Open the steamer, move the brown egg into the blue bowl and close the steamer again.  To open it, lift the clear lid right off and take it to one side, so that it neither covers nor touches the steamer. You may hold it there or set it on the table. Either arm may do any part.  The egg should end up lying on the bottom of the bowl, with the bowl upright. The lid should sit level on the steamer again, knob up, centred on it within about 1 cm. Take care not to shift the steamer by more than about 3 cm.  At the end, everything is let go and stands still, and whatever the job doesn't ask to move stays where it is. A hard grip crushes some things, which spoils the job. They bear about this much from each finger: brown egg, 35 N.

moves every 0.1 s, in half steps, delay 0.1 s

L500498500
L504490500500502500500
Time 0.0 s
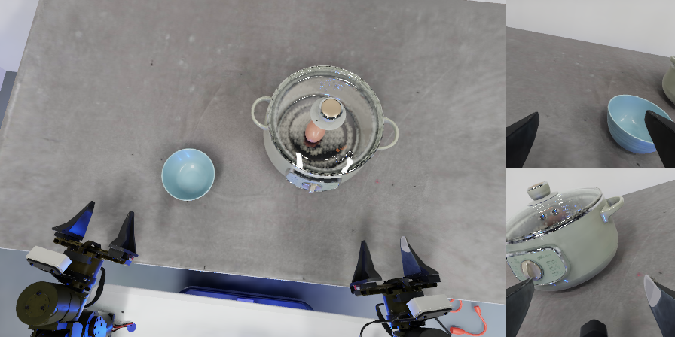C578 R563667253487520597593536505089 L432667269529519594594475476088

L508480499498504502500
L512466501498506502500
L517456504496508504500
L521450508497508506500
L525442511497510506500
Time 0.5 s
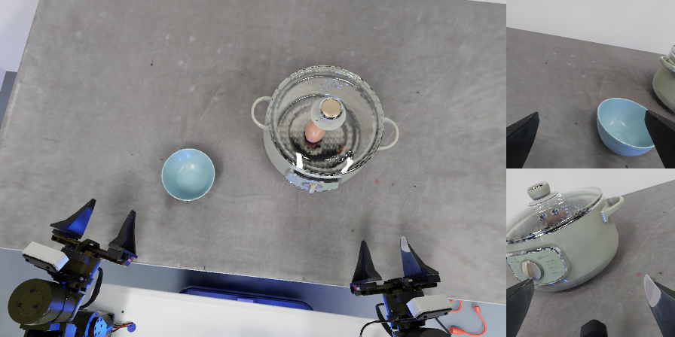C578 R563667253487520597593536505089 L436661269533522592593476472088

L528438517495510507500
L533434522495512509500
L540434532495514511500
L547434539493516511500
L556436546493516511500
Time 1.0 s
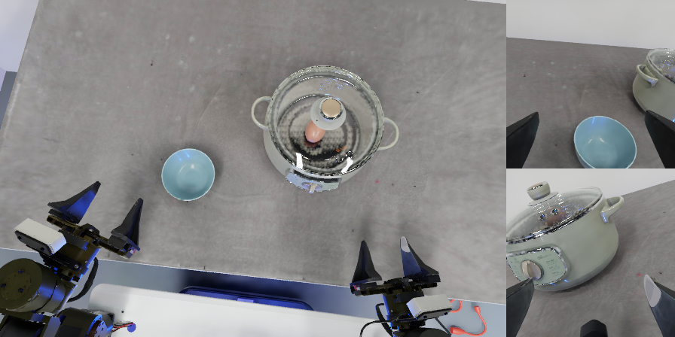C578 R563667253487520597593536505089 L444646275542529586591479463088

L565442553493516511500
L574450560495518513500
L584458563496518515500
L596466563496518515500
L604478562496518515500
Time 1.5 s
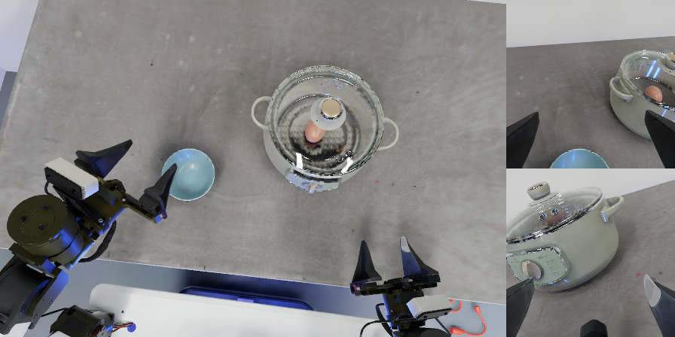C578 R563667253487520597593536505089 L463634289551538577586484451088

L610488559496518515500
L617500555496520515500
L623512548498520514500
L622522540498518514500
L621530534497516512500
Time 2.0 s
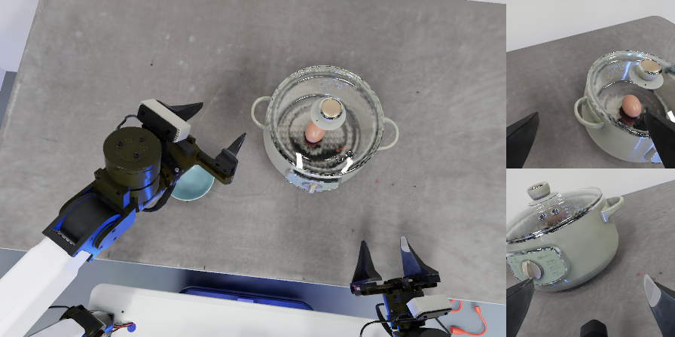C578 R563667253487520597593536505089 L492634302559547566578491438088

L616536527499516512500
L611542517499514512500
L600544510499514512500
L589544506499512510500
L575542503501510510500
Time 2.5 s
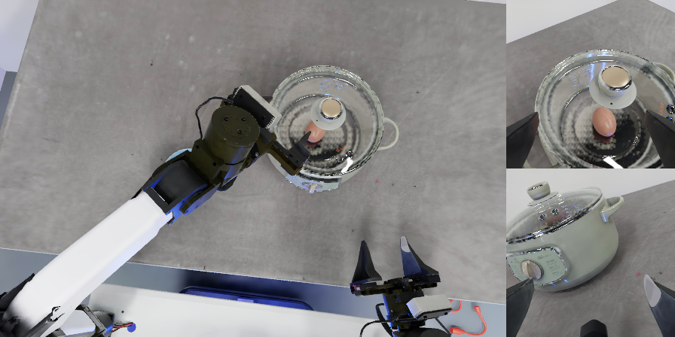C578 R563667253487520597593536505089 L519643306562553557569496428088

L561536501501508508500
L544526501501506506500
L526518501
L510512503
L502508504
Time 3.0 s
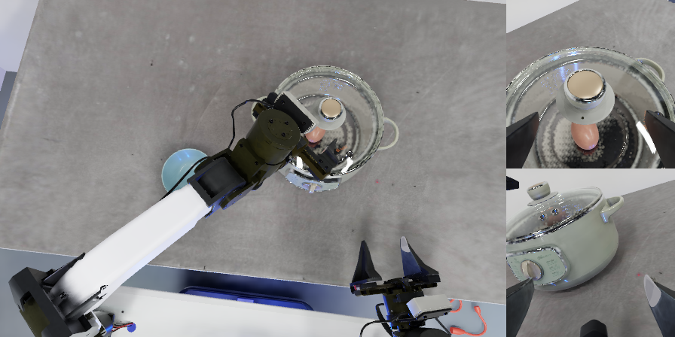C578 R563667253487520597593536505089 L530649305563556554566499425088

L502504504
L502504504
L502506504
L502506504
L500504504
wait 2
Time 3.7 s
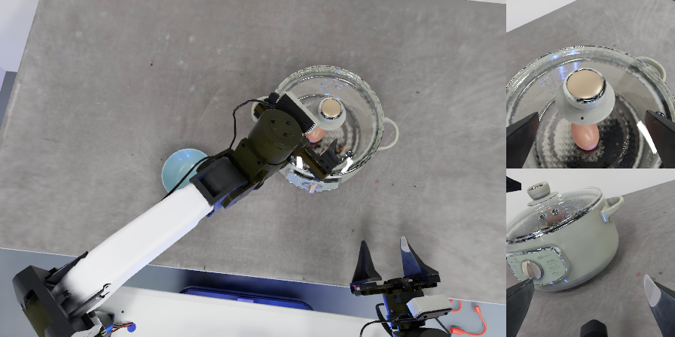C578 R563667253487520597593536505089 L531649305563556554566499424088

hold
L512512517500500500486
L524522533500500500486
L533534540500500500480
L537536542500500500487
L534528532500502500491
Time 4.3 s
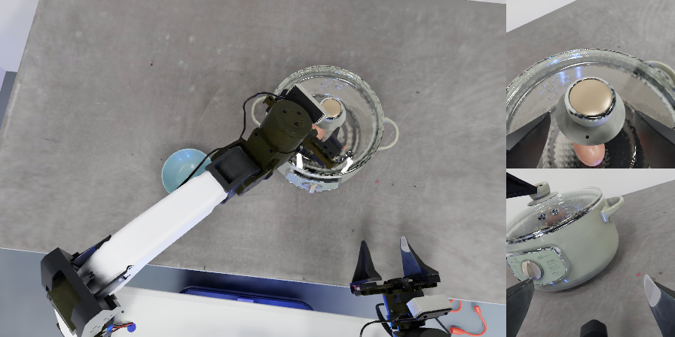C578 R563667253487520597593536505089 L536654311562556555566500425066

L525522521
L511510509498502500460
L504504502498500500460
L500504500498500500460
L500504500498500500460
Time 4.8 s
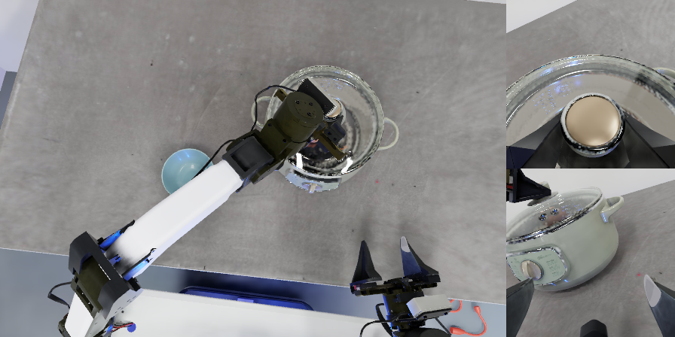C578 R563667253487520597593536505089 L540657315562556555566500425044

L500504498498500500460
L500504498498500500460
L507462505509500489490
L514418512518500478490
L518384516523500471490
L520350520530500466490
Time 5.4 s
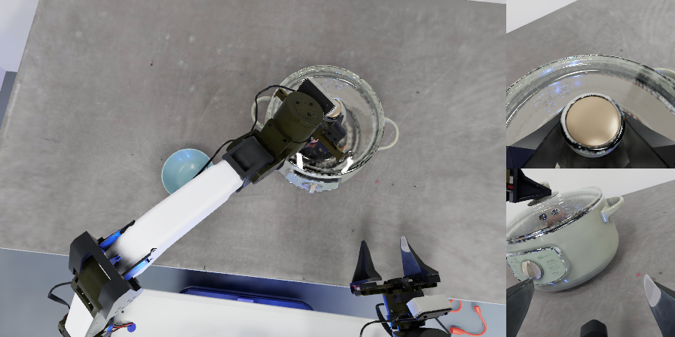C578 R563667253487520597593536505089 L540657315563556555566500425044

L520356518528500466490
L514374512521500475490
L504412504511500487490
L498450496502500496490
L498468496500500498490
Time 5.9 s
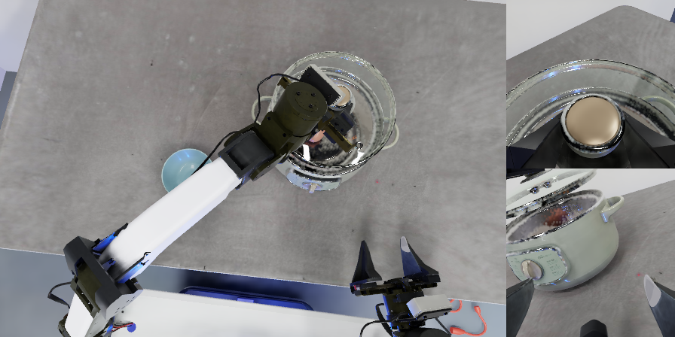C578 R563667253487520597593536505089 L541647317565551557566500425044

L502464500502500496490
L502464502504500496490
L502462502504500496490
L502462504504500496490
L504464504504500496490
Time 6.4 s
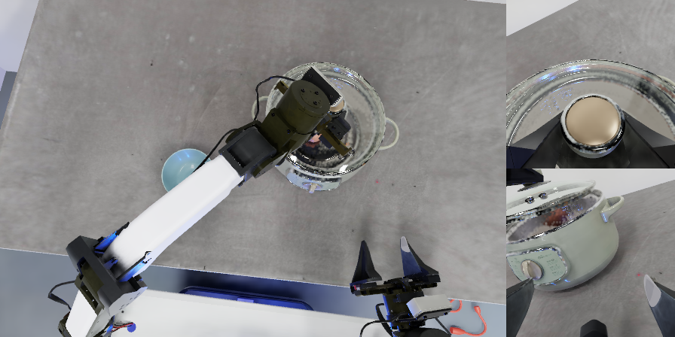C578 R563667253487520597593536505089 L539651315560560553566500425044

L506462503505500493490
L507458505509500489490
L507452507511500487490
L509450509511500487490
L509444509512500486490
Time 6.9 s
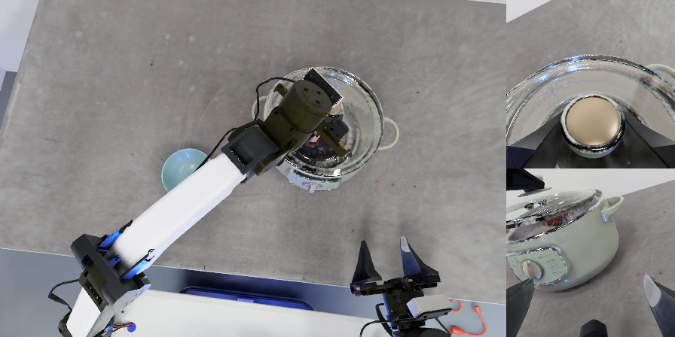C578 R563667253487520597593536505089 L538653314558563551566500425044

L511444507512500486490
L509452507511500487490
L504464504507500491490
L502478502504500496490
L500494500
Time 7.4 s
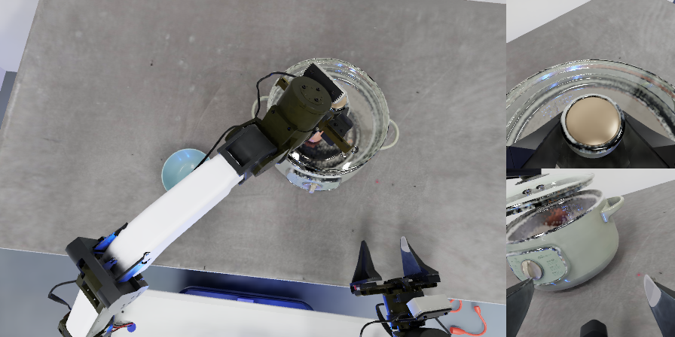C578 R563667253487520597593536505089 L540647315562557554566500425044

hold
hold
hold
R494492515490502499500 L474502515500496500490
R487484530480504498500 L449502528500490500490
R489468540477506497500 L433498542500484500490
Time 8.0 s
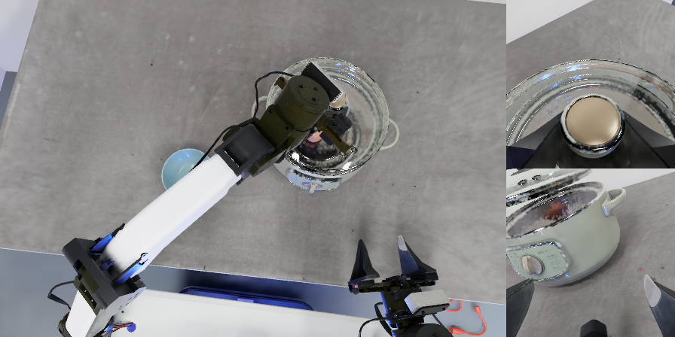C578 R561668255486527595593536503089 L538647316562558554566499425044

R491466541479508496500 L427494551504482500490
R490474535479508496500 L438494540504486500490
R490478533477508497500 L442496537502486500490
R490480533473508497500 L440498537502486498490
R490484531475508497500 L444498535502488498490
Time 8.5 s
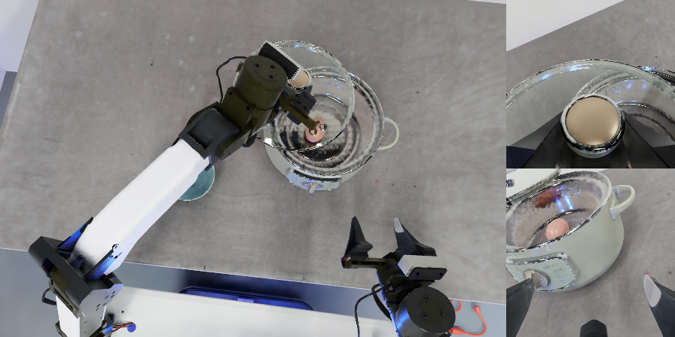C578 R557661263490544589594532494089 L522646326554558561575500434044

R490484531475508497500 L438498538502486500490
R490484533473508497500 L436496538502486500490
R490484531475506497500 L444496535502486500490
R488488532473506497500 L442498537502486500490
R486488534471506495500 L436498538502486500490
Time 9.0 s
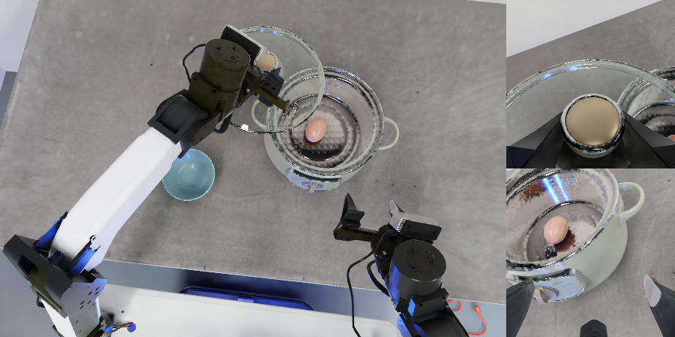C578 R553656272495561579595528485089 L507646334547557567582500442044

R488490532473506495500 L442500533502488500490
R488498534473508495500 L438498538502486500490
R487502540471508495500 L438496540502486500490
R486504538473506495500 L444498535502488500490
R483510540471506495492 L440498535502488500490
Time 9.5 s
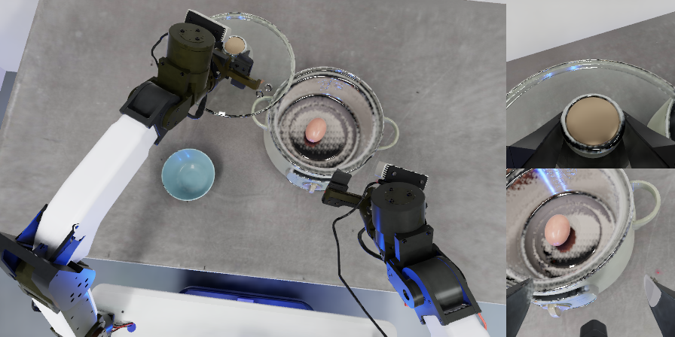C578 R549654282499576564595521476089 L492647343540557572587500452044

R479514547471506495492 L436496538502486500490
R481518545473506495495 L442496537502488500490
R479524545473506497493 L440498539502486500490
R474532551471506497494 L438506540500486500490
R475534547473506497500 L444512537498488500490
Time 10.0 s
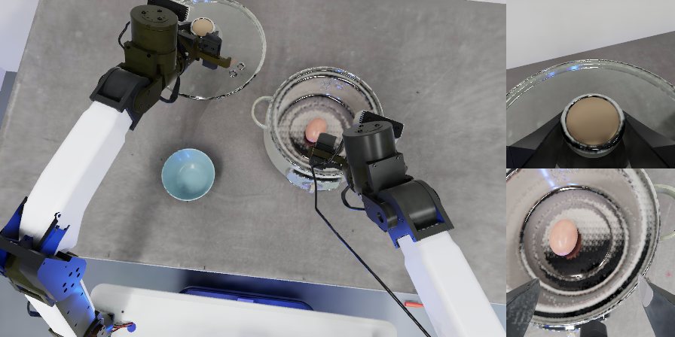C578 R543656294503587548594514469078 L477645351532556577592500461044

R479538543475504495493 L442510537498488500490
R481536541477504497493 L447506532498488500490
R482536534479504496495 L455506529498490500490
R487532524483504496500 L463508525498492500490
R490526519486502498495 L470510520498494500490
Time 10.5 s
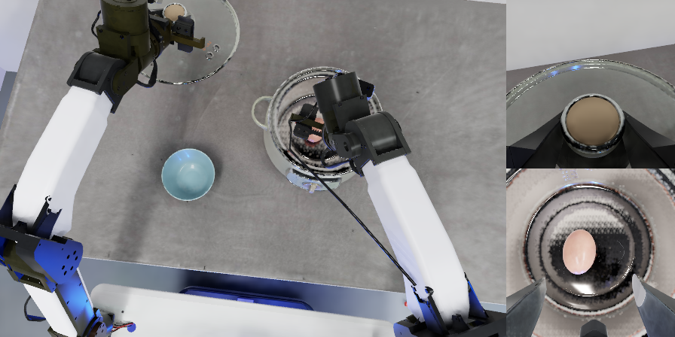C578 R538662306506594534594507465069 L464645359525556579595500470044

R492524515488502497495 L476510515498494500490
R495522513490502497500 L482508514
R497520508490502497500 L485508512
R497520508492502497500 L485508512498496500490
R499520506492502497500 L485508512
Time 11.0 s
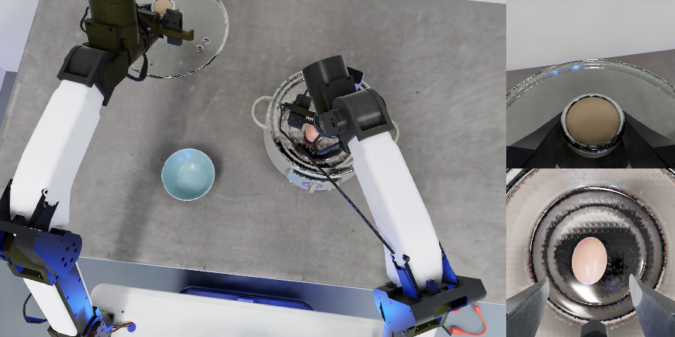C578 R535665310506595529593505465065 L459645362522556580596500474044

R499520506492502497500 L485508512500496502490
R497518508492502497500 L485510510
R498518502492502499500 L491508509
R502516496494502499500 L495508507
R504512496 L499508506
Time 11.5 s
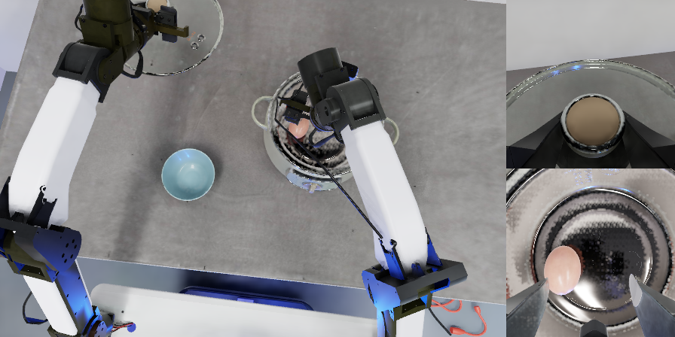C578 R534666312507596526593503464065 L457645363521557580597499475044

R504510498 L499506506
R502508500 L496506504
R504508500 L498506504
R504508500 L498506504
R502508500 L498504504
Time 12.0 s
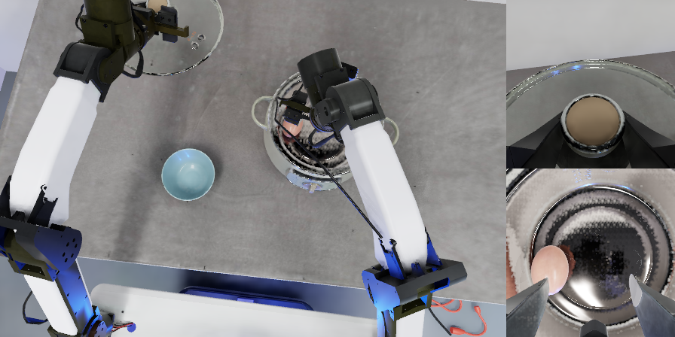C578 R534667312507596526593503464065 L457646363521556580597499475044

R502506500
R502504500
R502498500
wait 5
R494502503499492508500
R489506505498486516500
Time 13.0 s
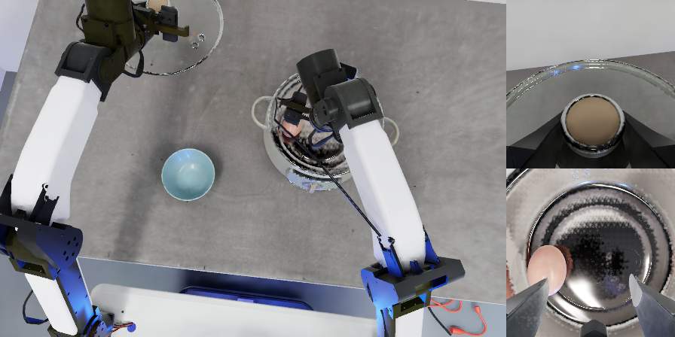C578 R534668312507597524593502464065 L457646364520556580597500476044

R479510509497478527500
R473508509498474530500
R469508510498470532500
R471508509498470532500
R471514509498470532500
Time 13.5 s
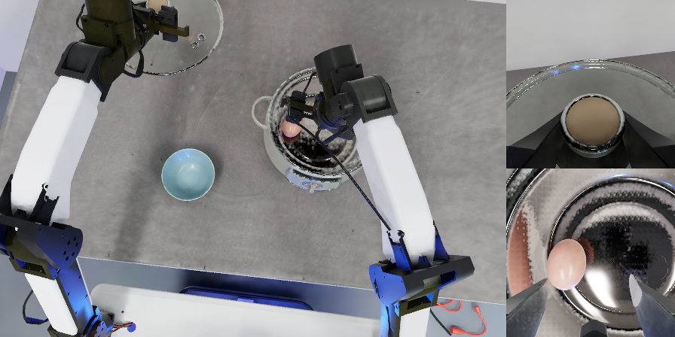C578 R531670314484597521595520478065 L457646364520556580597500476044

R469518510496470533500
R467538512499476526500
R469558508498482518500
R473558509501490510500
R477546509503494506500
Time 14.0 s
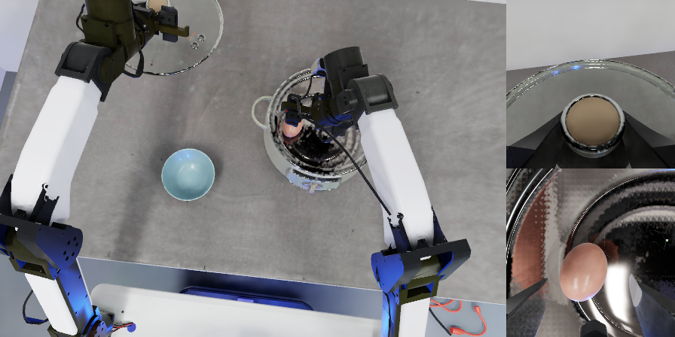C578 R526679316465593514593536491065 L457646364520557580597500476044

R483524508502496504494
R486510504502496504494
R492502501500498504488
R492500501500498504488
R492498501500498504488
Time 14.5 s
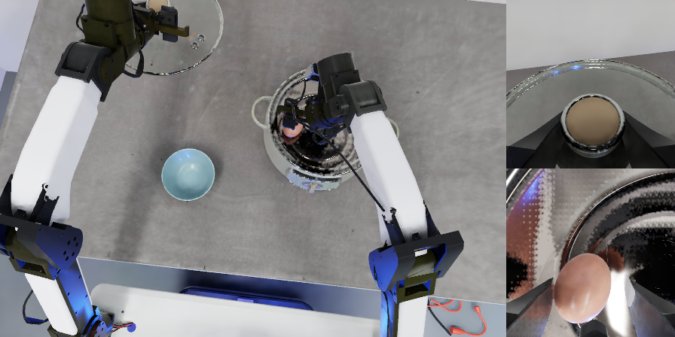C578 R524683317464592514592537493053 L457646364520557580597500476044

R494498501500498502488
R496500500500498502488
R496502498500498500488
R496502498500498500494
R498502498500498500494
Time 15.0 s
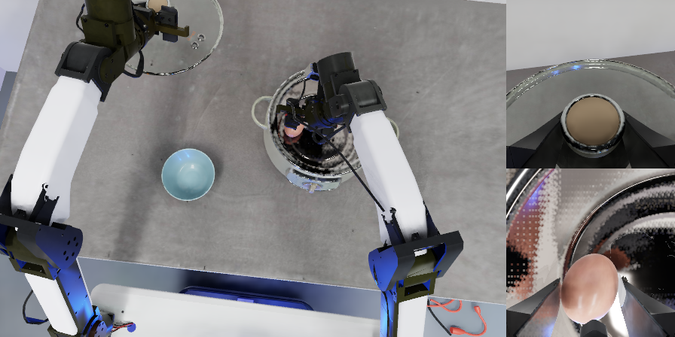C578 R523683317463592514592538493044 L457646364520557580597500476044

R506478497500500502494
R511454495500500502504
R515424494504500502500
R517408494510500503500
R511396495517500506500
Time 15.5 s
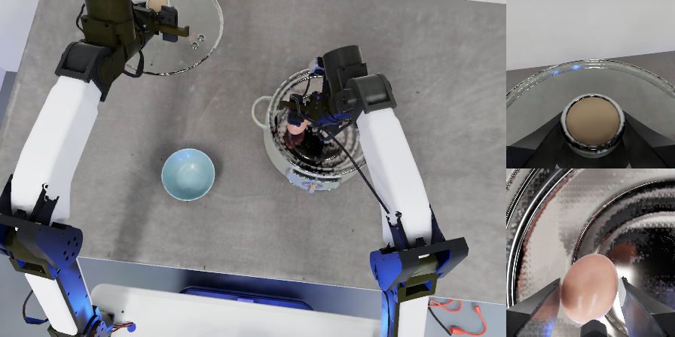C578 R525675316462591515592539494044 L457646364520557580597500476044

R506388497523500509500
R500388500527500509500
R500386502529500511500
R500400504527500509500
R500414504525500509500
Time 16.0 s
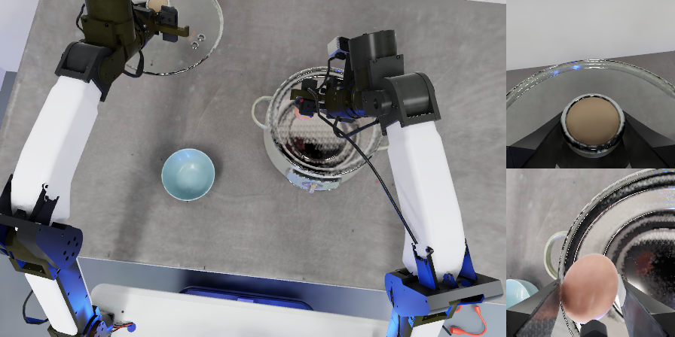C578 R526651316457585531589545502044 L457646364520557580597500476044

R500448504515500504500
R500474504508500503500
R502492500
R502496500
R502488502
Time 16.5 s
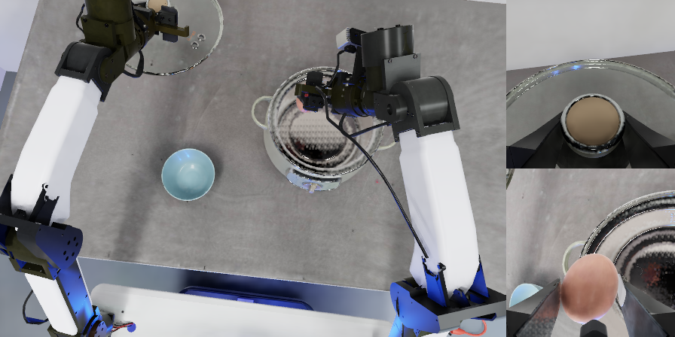C578 R525644316455581537588547505044 L457646364520557580597500476044

R502486502
R502490502
R500494500
hold
hold
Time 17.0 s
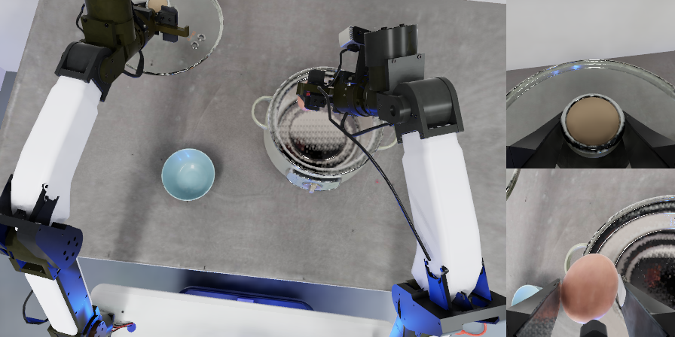C578 R526642316454580539588547506044 L457646364520557580597500476044

R486508498500496496500
R447530494501484488500
R395560484503468477500
R345594466504452465500
R320608447509442459500
R316612427515438456500
R327606414517438458500
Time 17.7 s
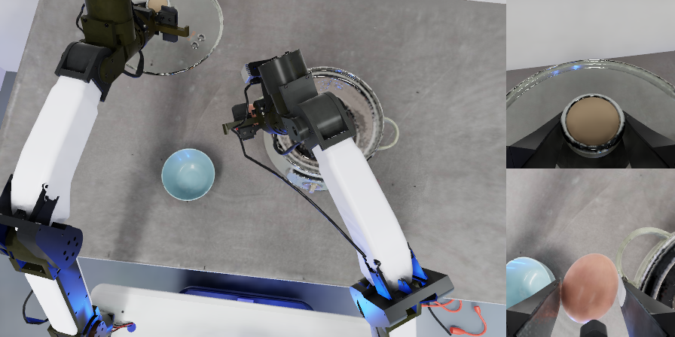C578 R494659308461588528588527538044 L457646364520557580597500476044

R350594411518442462500
R388578423516454468500
R436548453514472478500
R478522486509488489500
R502512504503498494500
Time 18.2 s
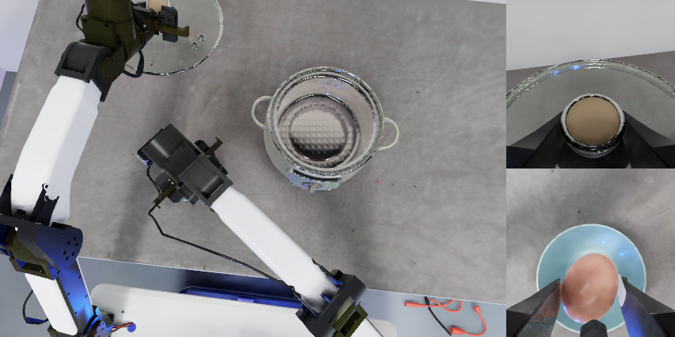C578 R464675288471592524569503572044 L457646364520557580597500476044

R507508507
R504508504
R504510502
R504512502
R504510500
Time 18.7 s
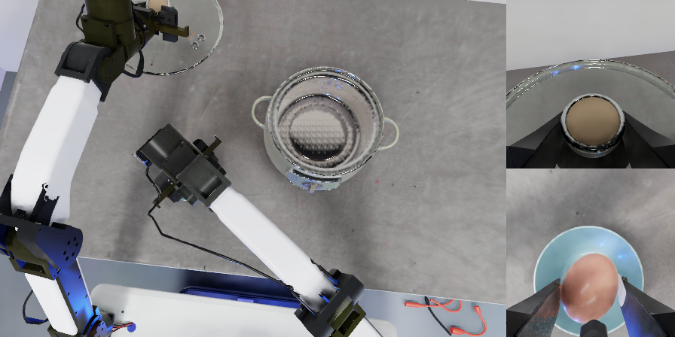C578 R465676289472593525569501572044 L457646364520557580597500476044

hold
hold
hold
hold
R498526502498500498500
R496552504493500493500
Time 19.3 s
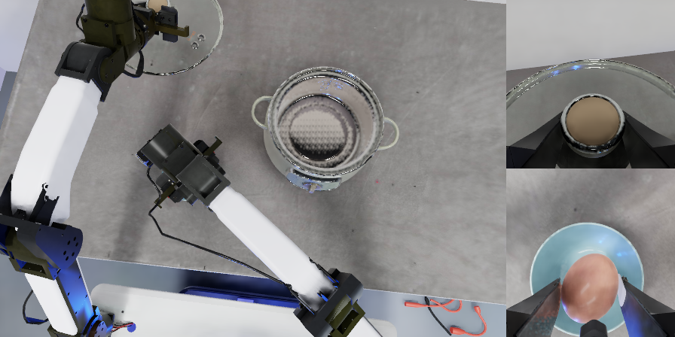C578 R465677289473593525569501572044 L457646364520557580597500476044

R495572505491502491500
R498580502489502489500
R498560502493500493500
R500544502495500495500
R500522502498500498514
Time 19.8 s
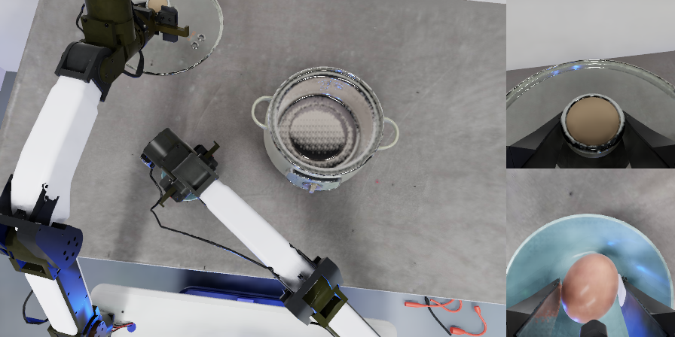C578 R464692290479596519569500572044 L457646364520557580597500476044

R500510502498500500510
R500502502500500500506
hold
R500504498
R500504498
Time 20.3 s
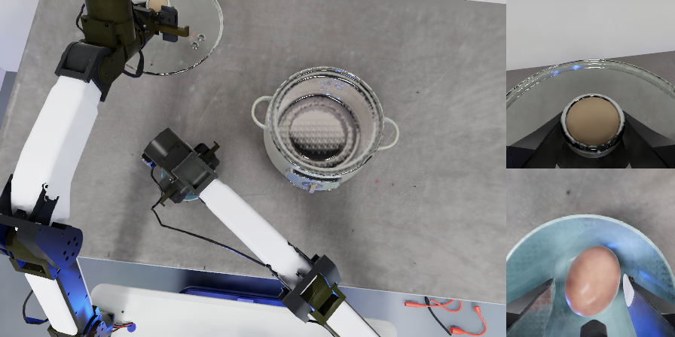C578 R464693290479596519569500572054 L457646364520557580597500476044

R505476493502500502500
R511448489505500505500
R525438477512500513500
R536446465518500518500
R542458461520502520500
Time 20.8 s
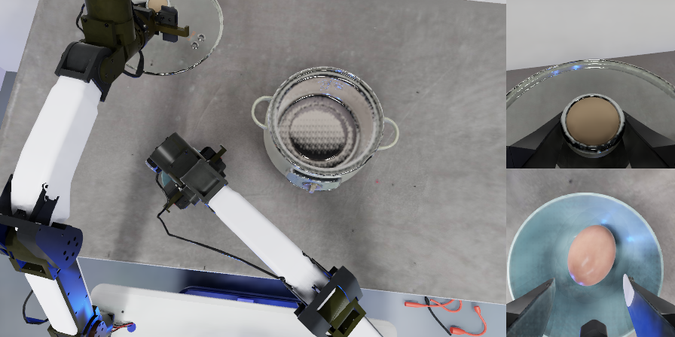C578 R469687286477595522569501572054 L457646364520557580597500476044

R520470482516502514500
R520470480514502514505
R538474465514502516505
R547466456516502518500
R524466479516500516500
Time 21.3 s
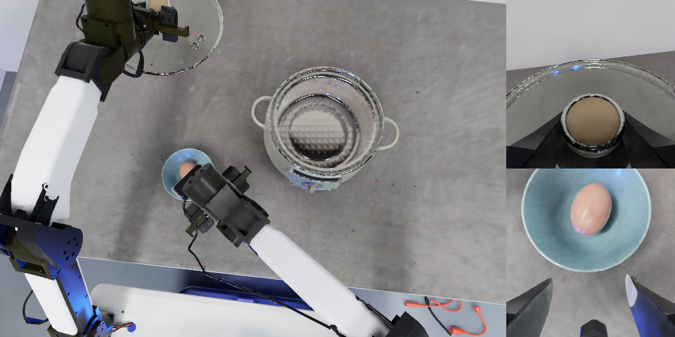C578 R479682276468589531570500572059 L457646364520557580597500476044

R526470479514502514500
R540472465516502516500
R549464458518502518500
R527470477514502514500
R527472477514502514507
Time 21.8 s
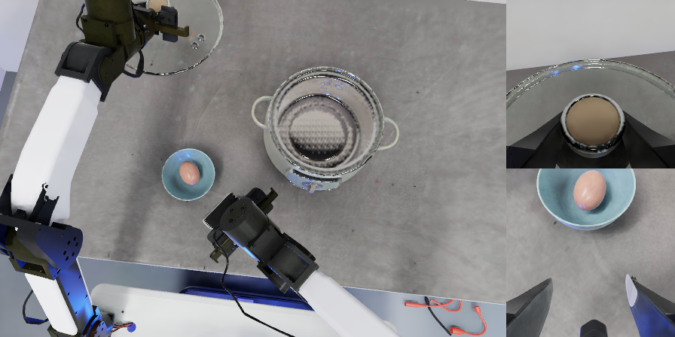C578 R488677268458582540570500572059 L457646364520557580597500476044

R538474467514502514507
R540468465516502516500
R531470474514502514500
R517480488509500509500
R513482490507500507500
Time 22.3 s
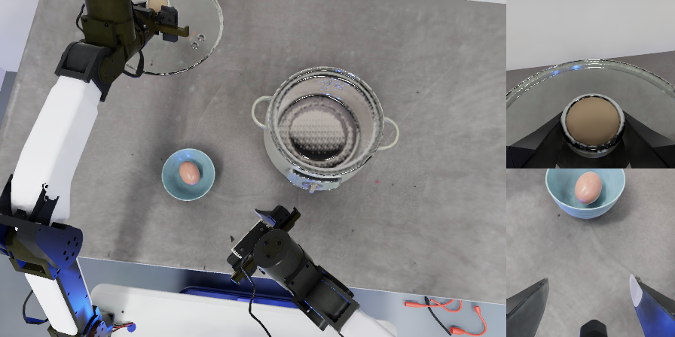C578 R497673260452574547570500571065 L457646364520557580597500476044

R517484488507500507500
R516482486507500509500
R513484488507500507500
R511486491507500507500
R509486491507500507500
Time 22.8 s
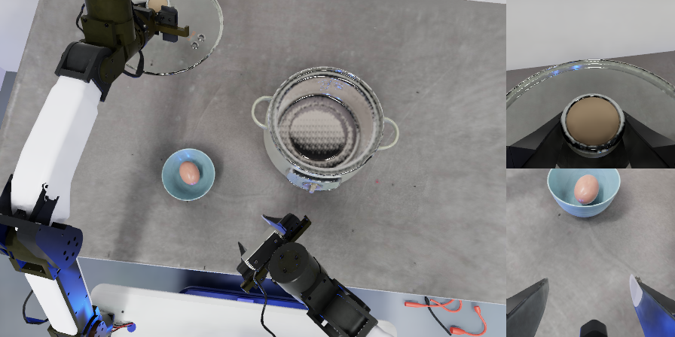C578 R500671257449570550570501571065 L457646364520557580597500476044

R509486491505500505500
R509484491505500505500
R507488493505500505500
R505492495
R500492500
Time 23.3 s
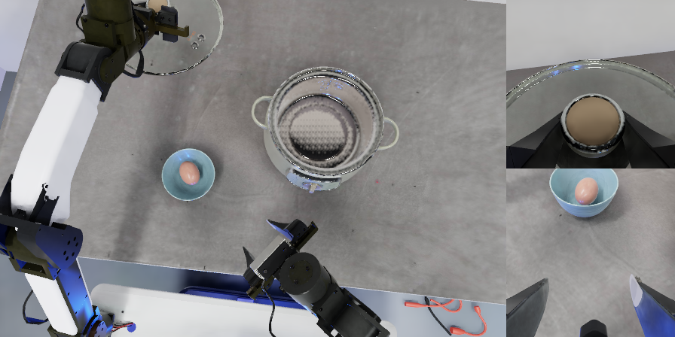C578 R503670255447568551570501571065 L457646364520557580597500476044

R500490500
R500490500
R500492500
R498496500
R500498500
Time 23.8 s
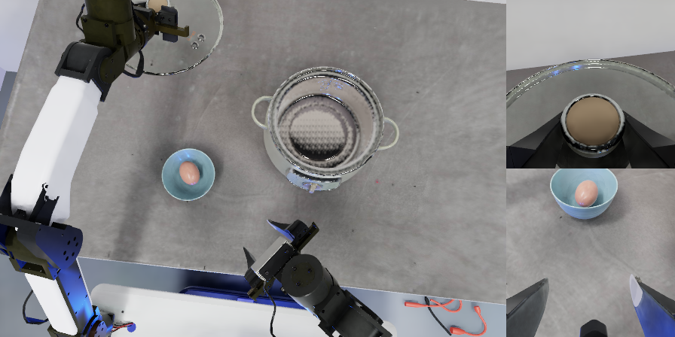C578 R503669255447567552570501571065 L457646364520557580597500476044

R500498500
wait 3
L521502493500502500490
L578504479500514500490
L656504453498528498490
L732506420498546496490
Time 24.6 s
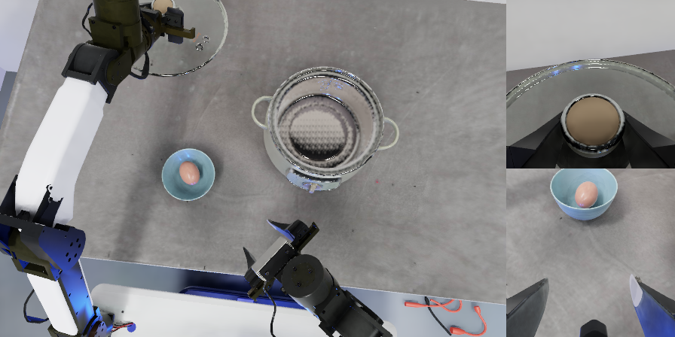C578 R503669255446566552570501571065 L463646362521557580596501473044

L772510385498556496490
L773510355498558498490
L743508340500552498490
L701504343500546500490
L651502367500536500490
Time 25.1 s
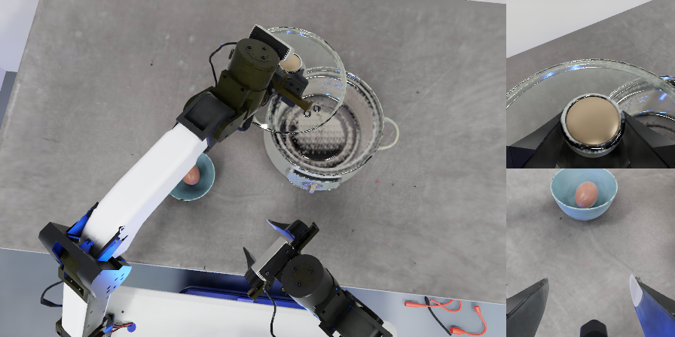C578 R503669255446566552570501571065 L524647330554557562575499434044

L585506417500520502490
L529506470500506502490
L498504502
L491504511
L496504504
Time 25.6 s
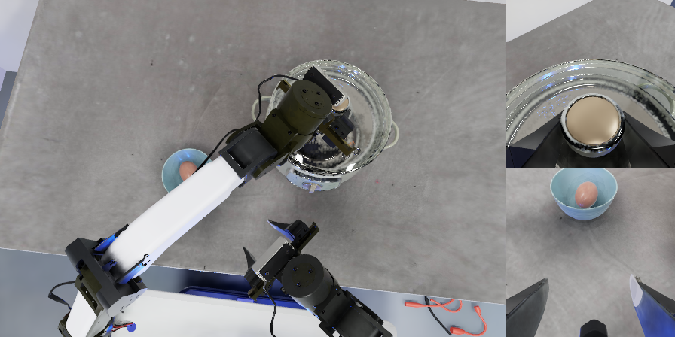C578 R503669255446566552570501571065 L540648315562557554566499425044

hold
L504502498
L502502498
L502502498
hold
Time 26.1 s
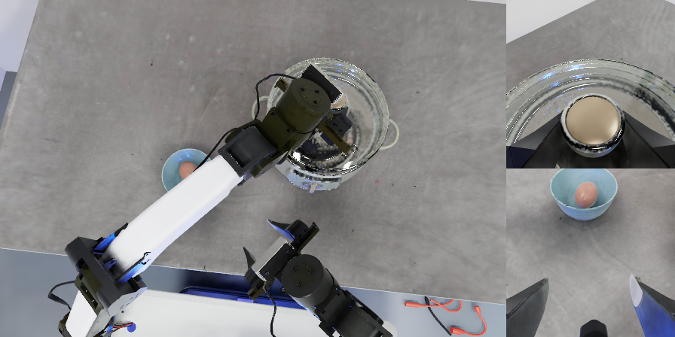C578 R503669255446566552570501571065 L539648316561557555567500426044

hold
L502522500506500497490
L502542502511500495490
L500542502512500497490
L498522504509500495490
L496516500
L496518502
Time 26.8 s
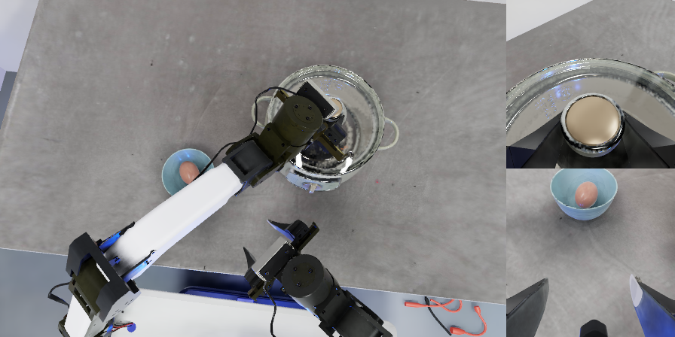C578 R503669255446566552570501571065 L540657315564552557566502425044

L498512500502498502524
L498512500500498502524
L496514500498498504520
L489532495493498511500
L487542493491498513500
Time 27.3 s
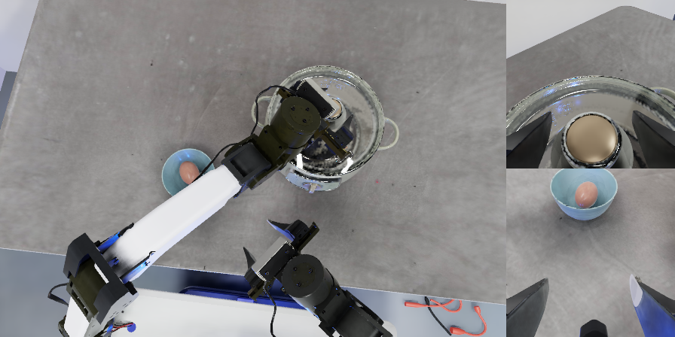C578 R503669255446566552570501571065 L542653316566546559566502425067

L487544493491498513500
L489538495491500509500
L487508491495500507500
L482484486
L473454477498500502508
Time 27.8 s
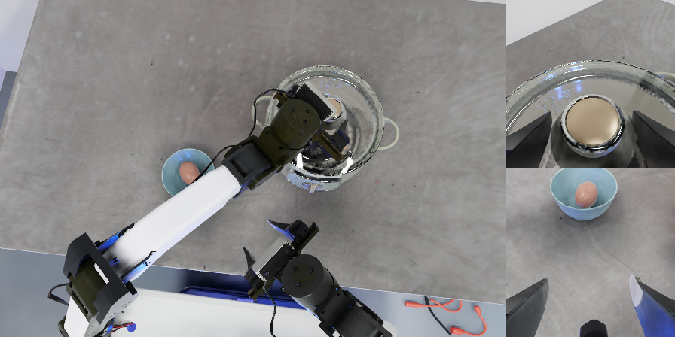C578 R503669255446566552570501571065 L539656315563551558566503425067

L466434470500500500508
L468444472500500500509
L473460475498500500505
L484486486
L493498493
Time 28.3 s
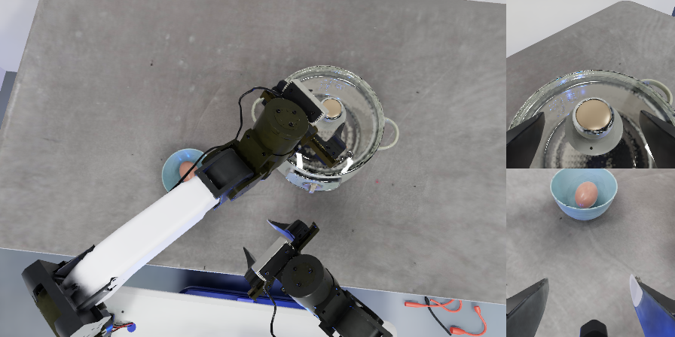C578 R503669255446566552570501571065 L533643310564550558566503425079

L498504498
L500504498
hold
hold
hold
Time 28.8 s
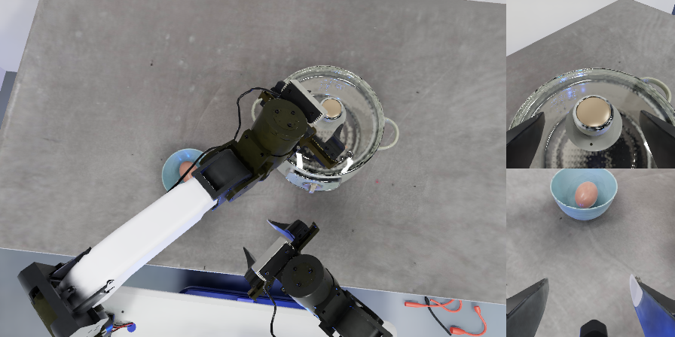C578 R503669255446566552570501571065 L533643309563551558566503425079

hold
hold
hold
hold
hold
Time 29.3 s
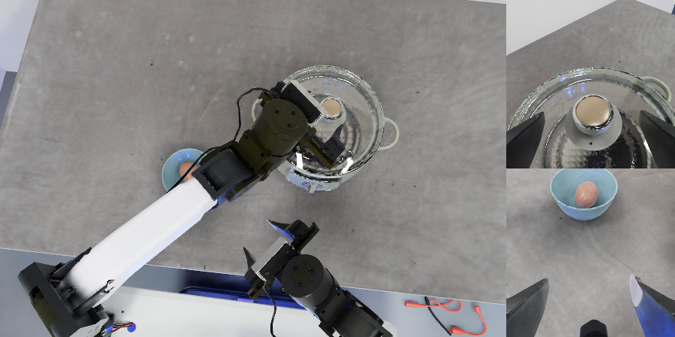C578 R503669255446566552570501571065 L533643309563551558566503425079

hold
hold
hold
hold
hold
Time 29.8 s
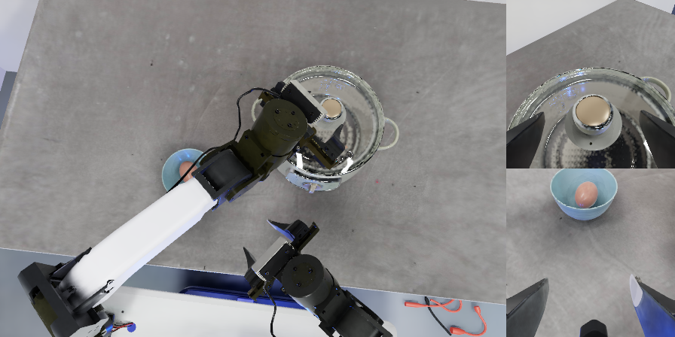C578 R503669255446566552570501571065 L533643309563551558566503425079

done
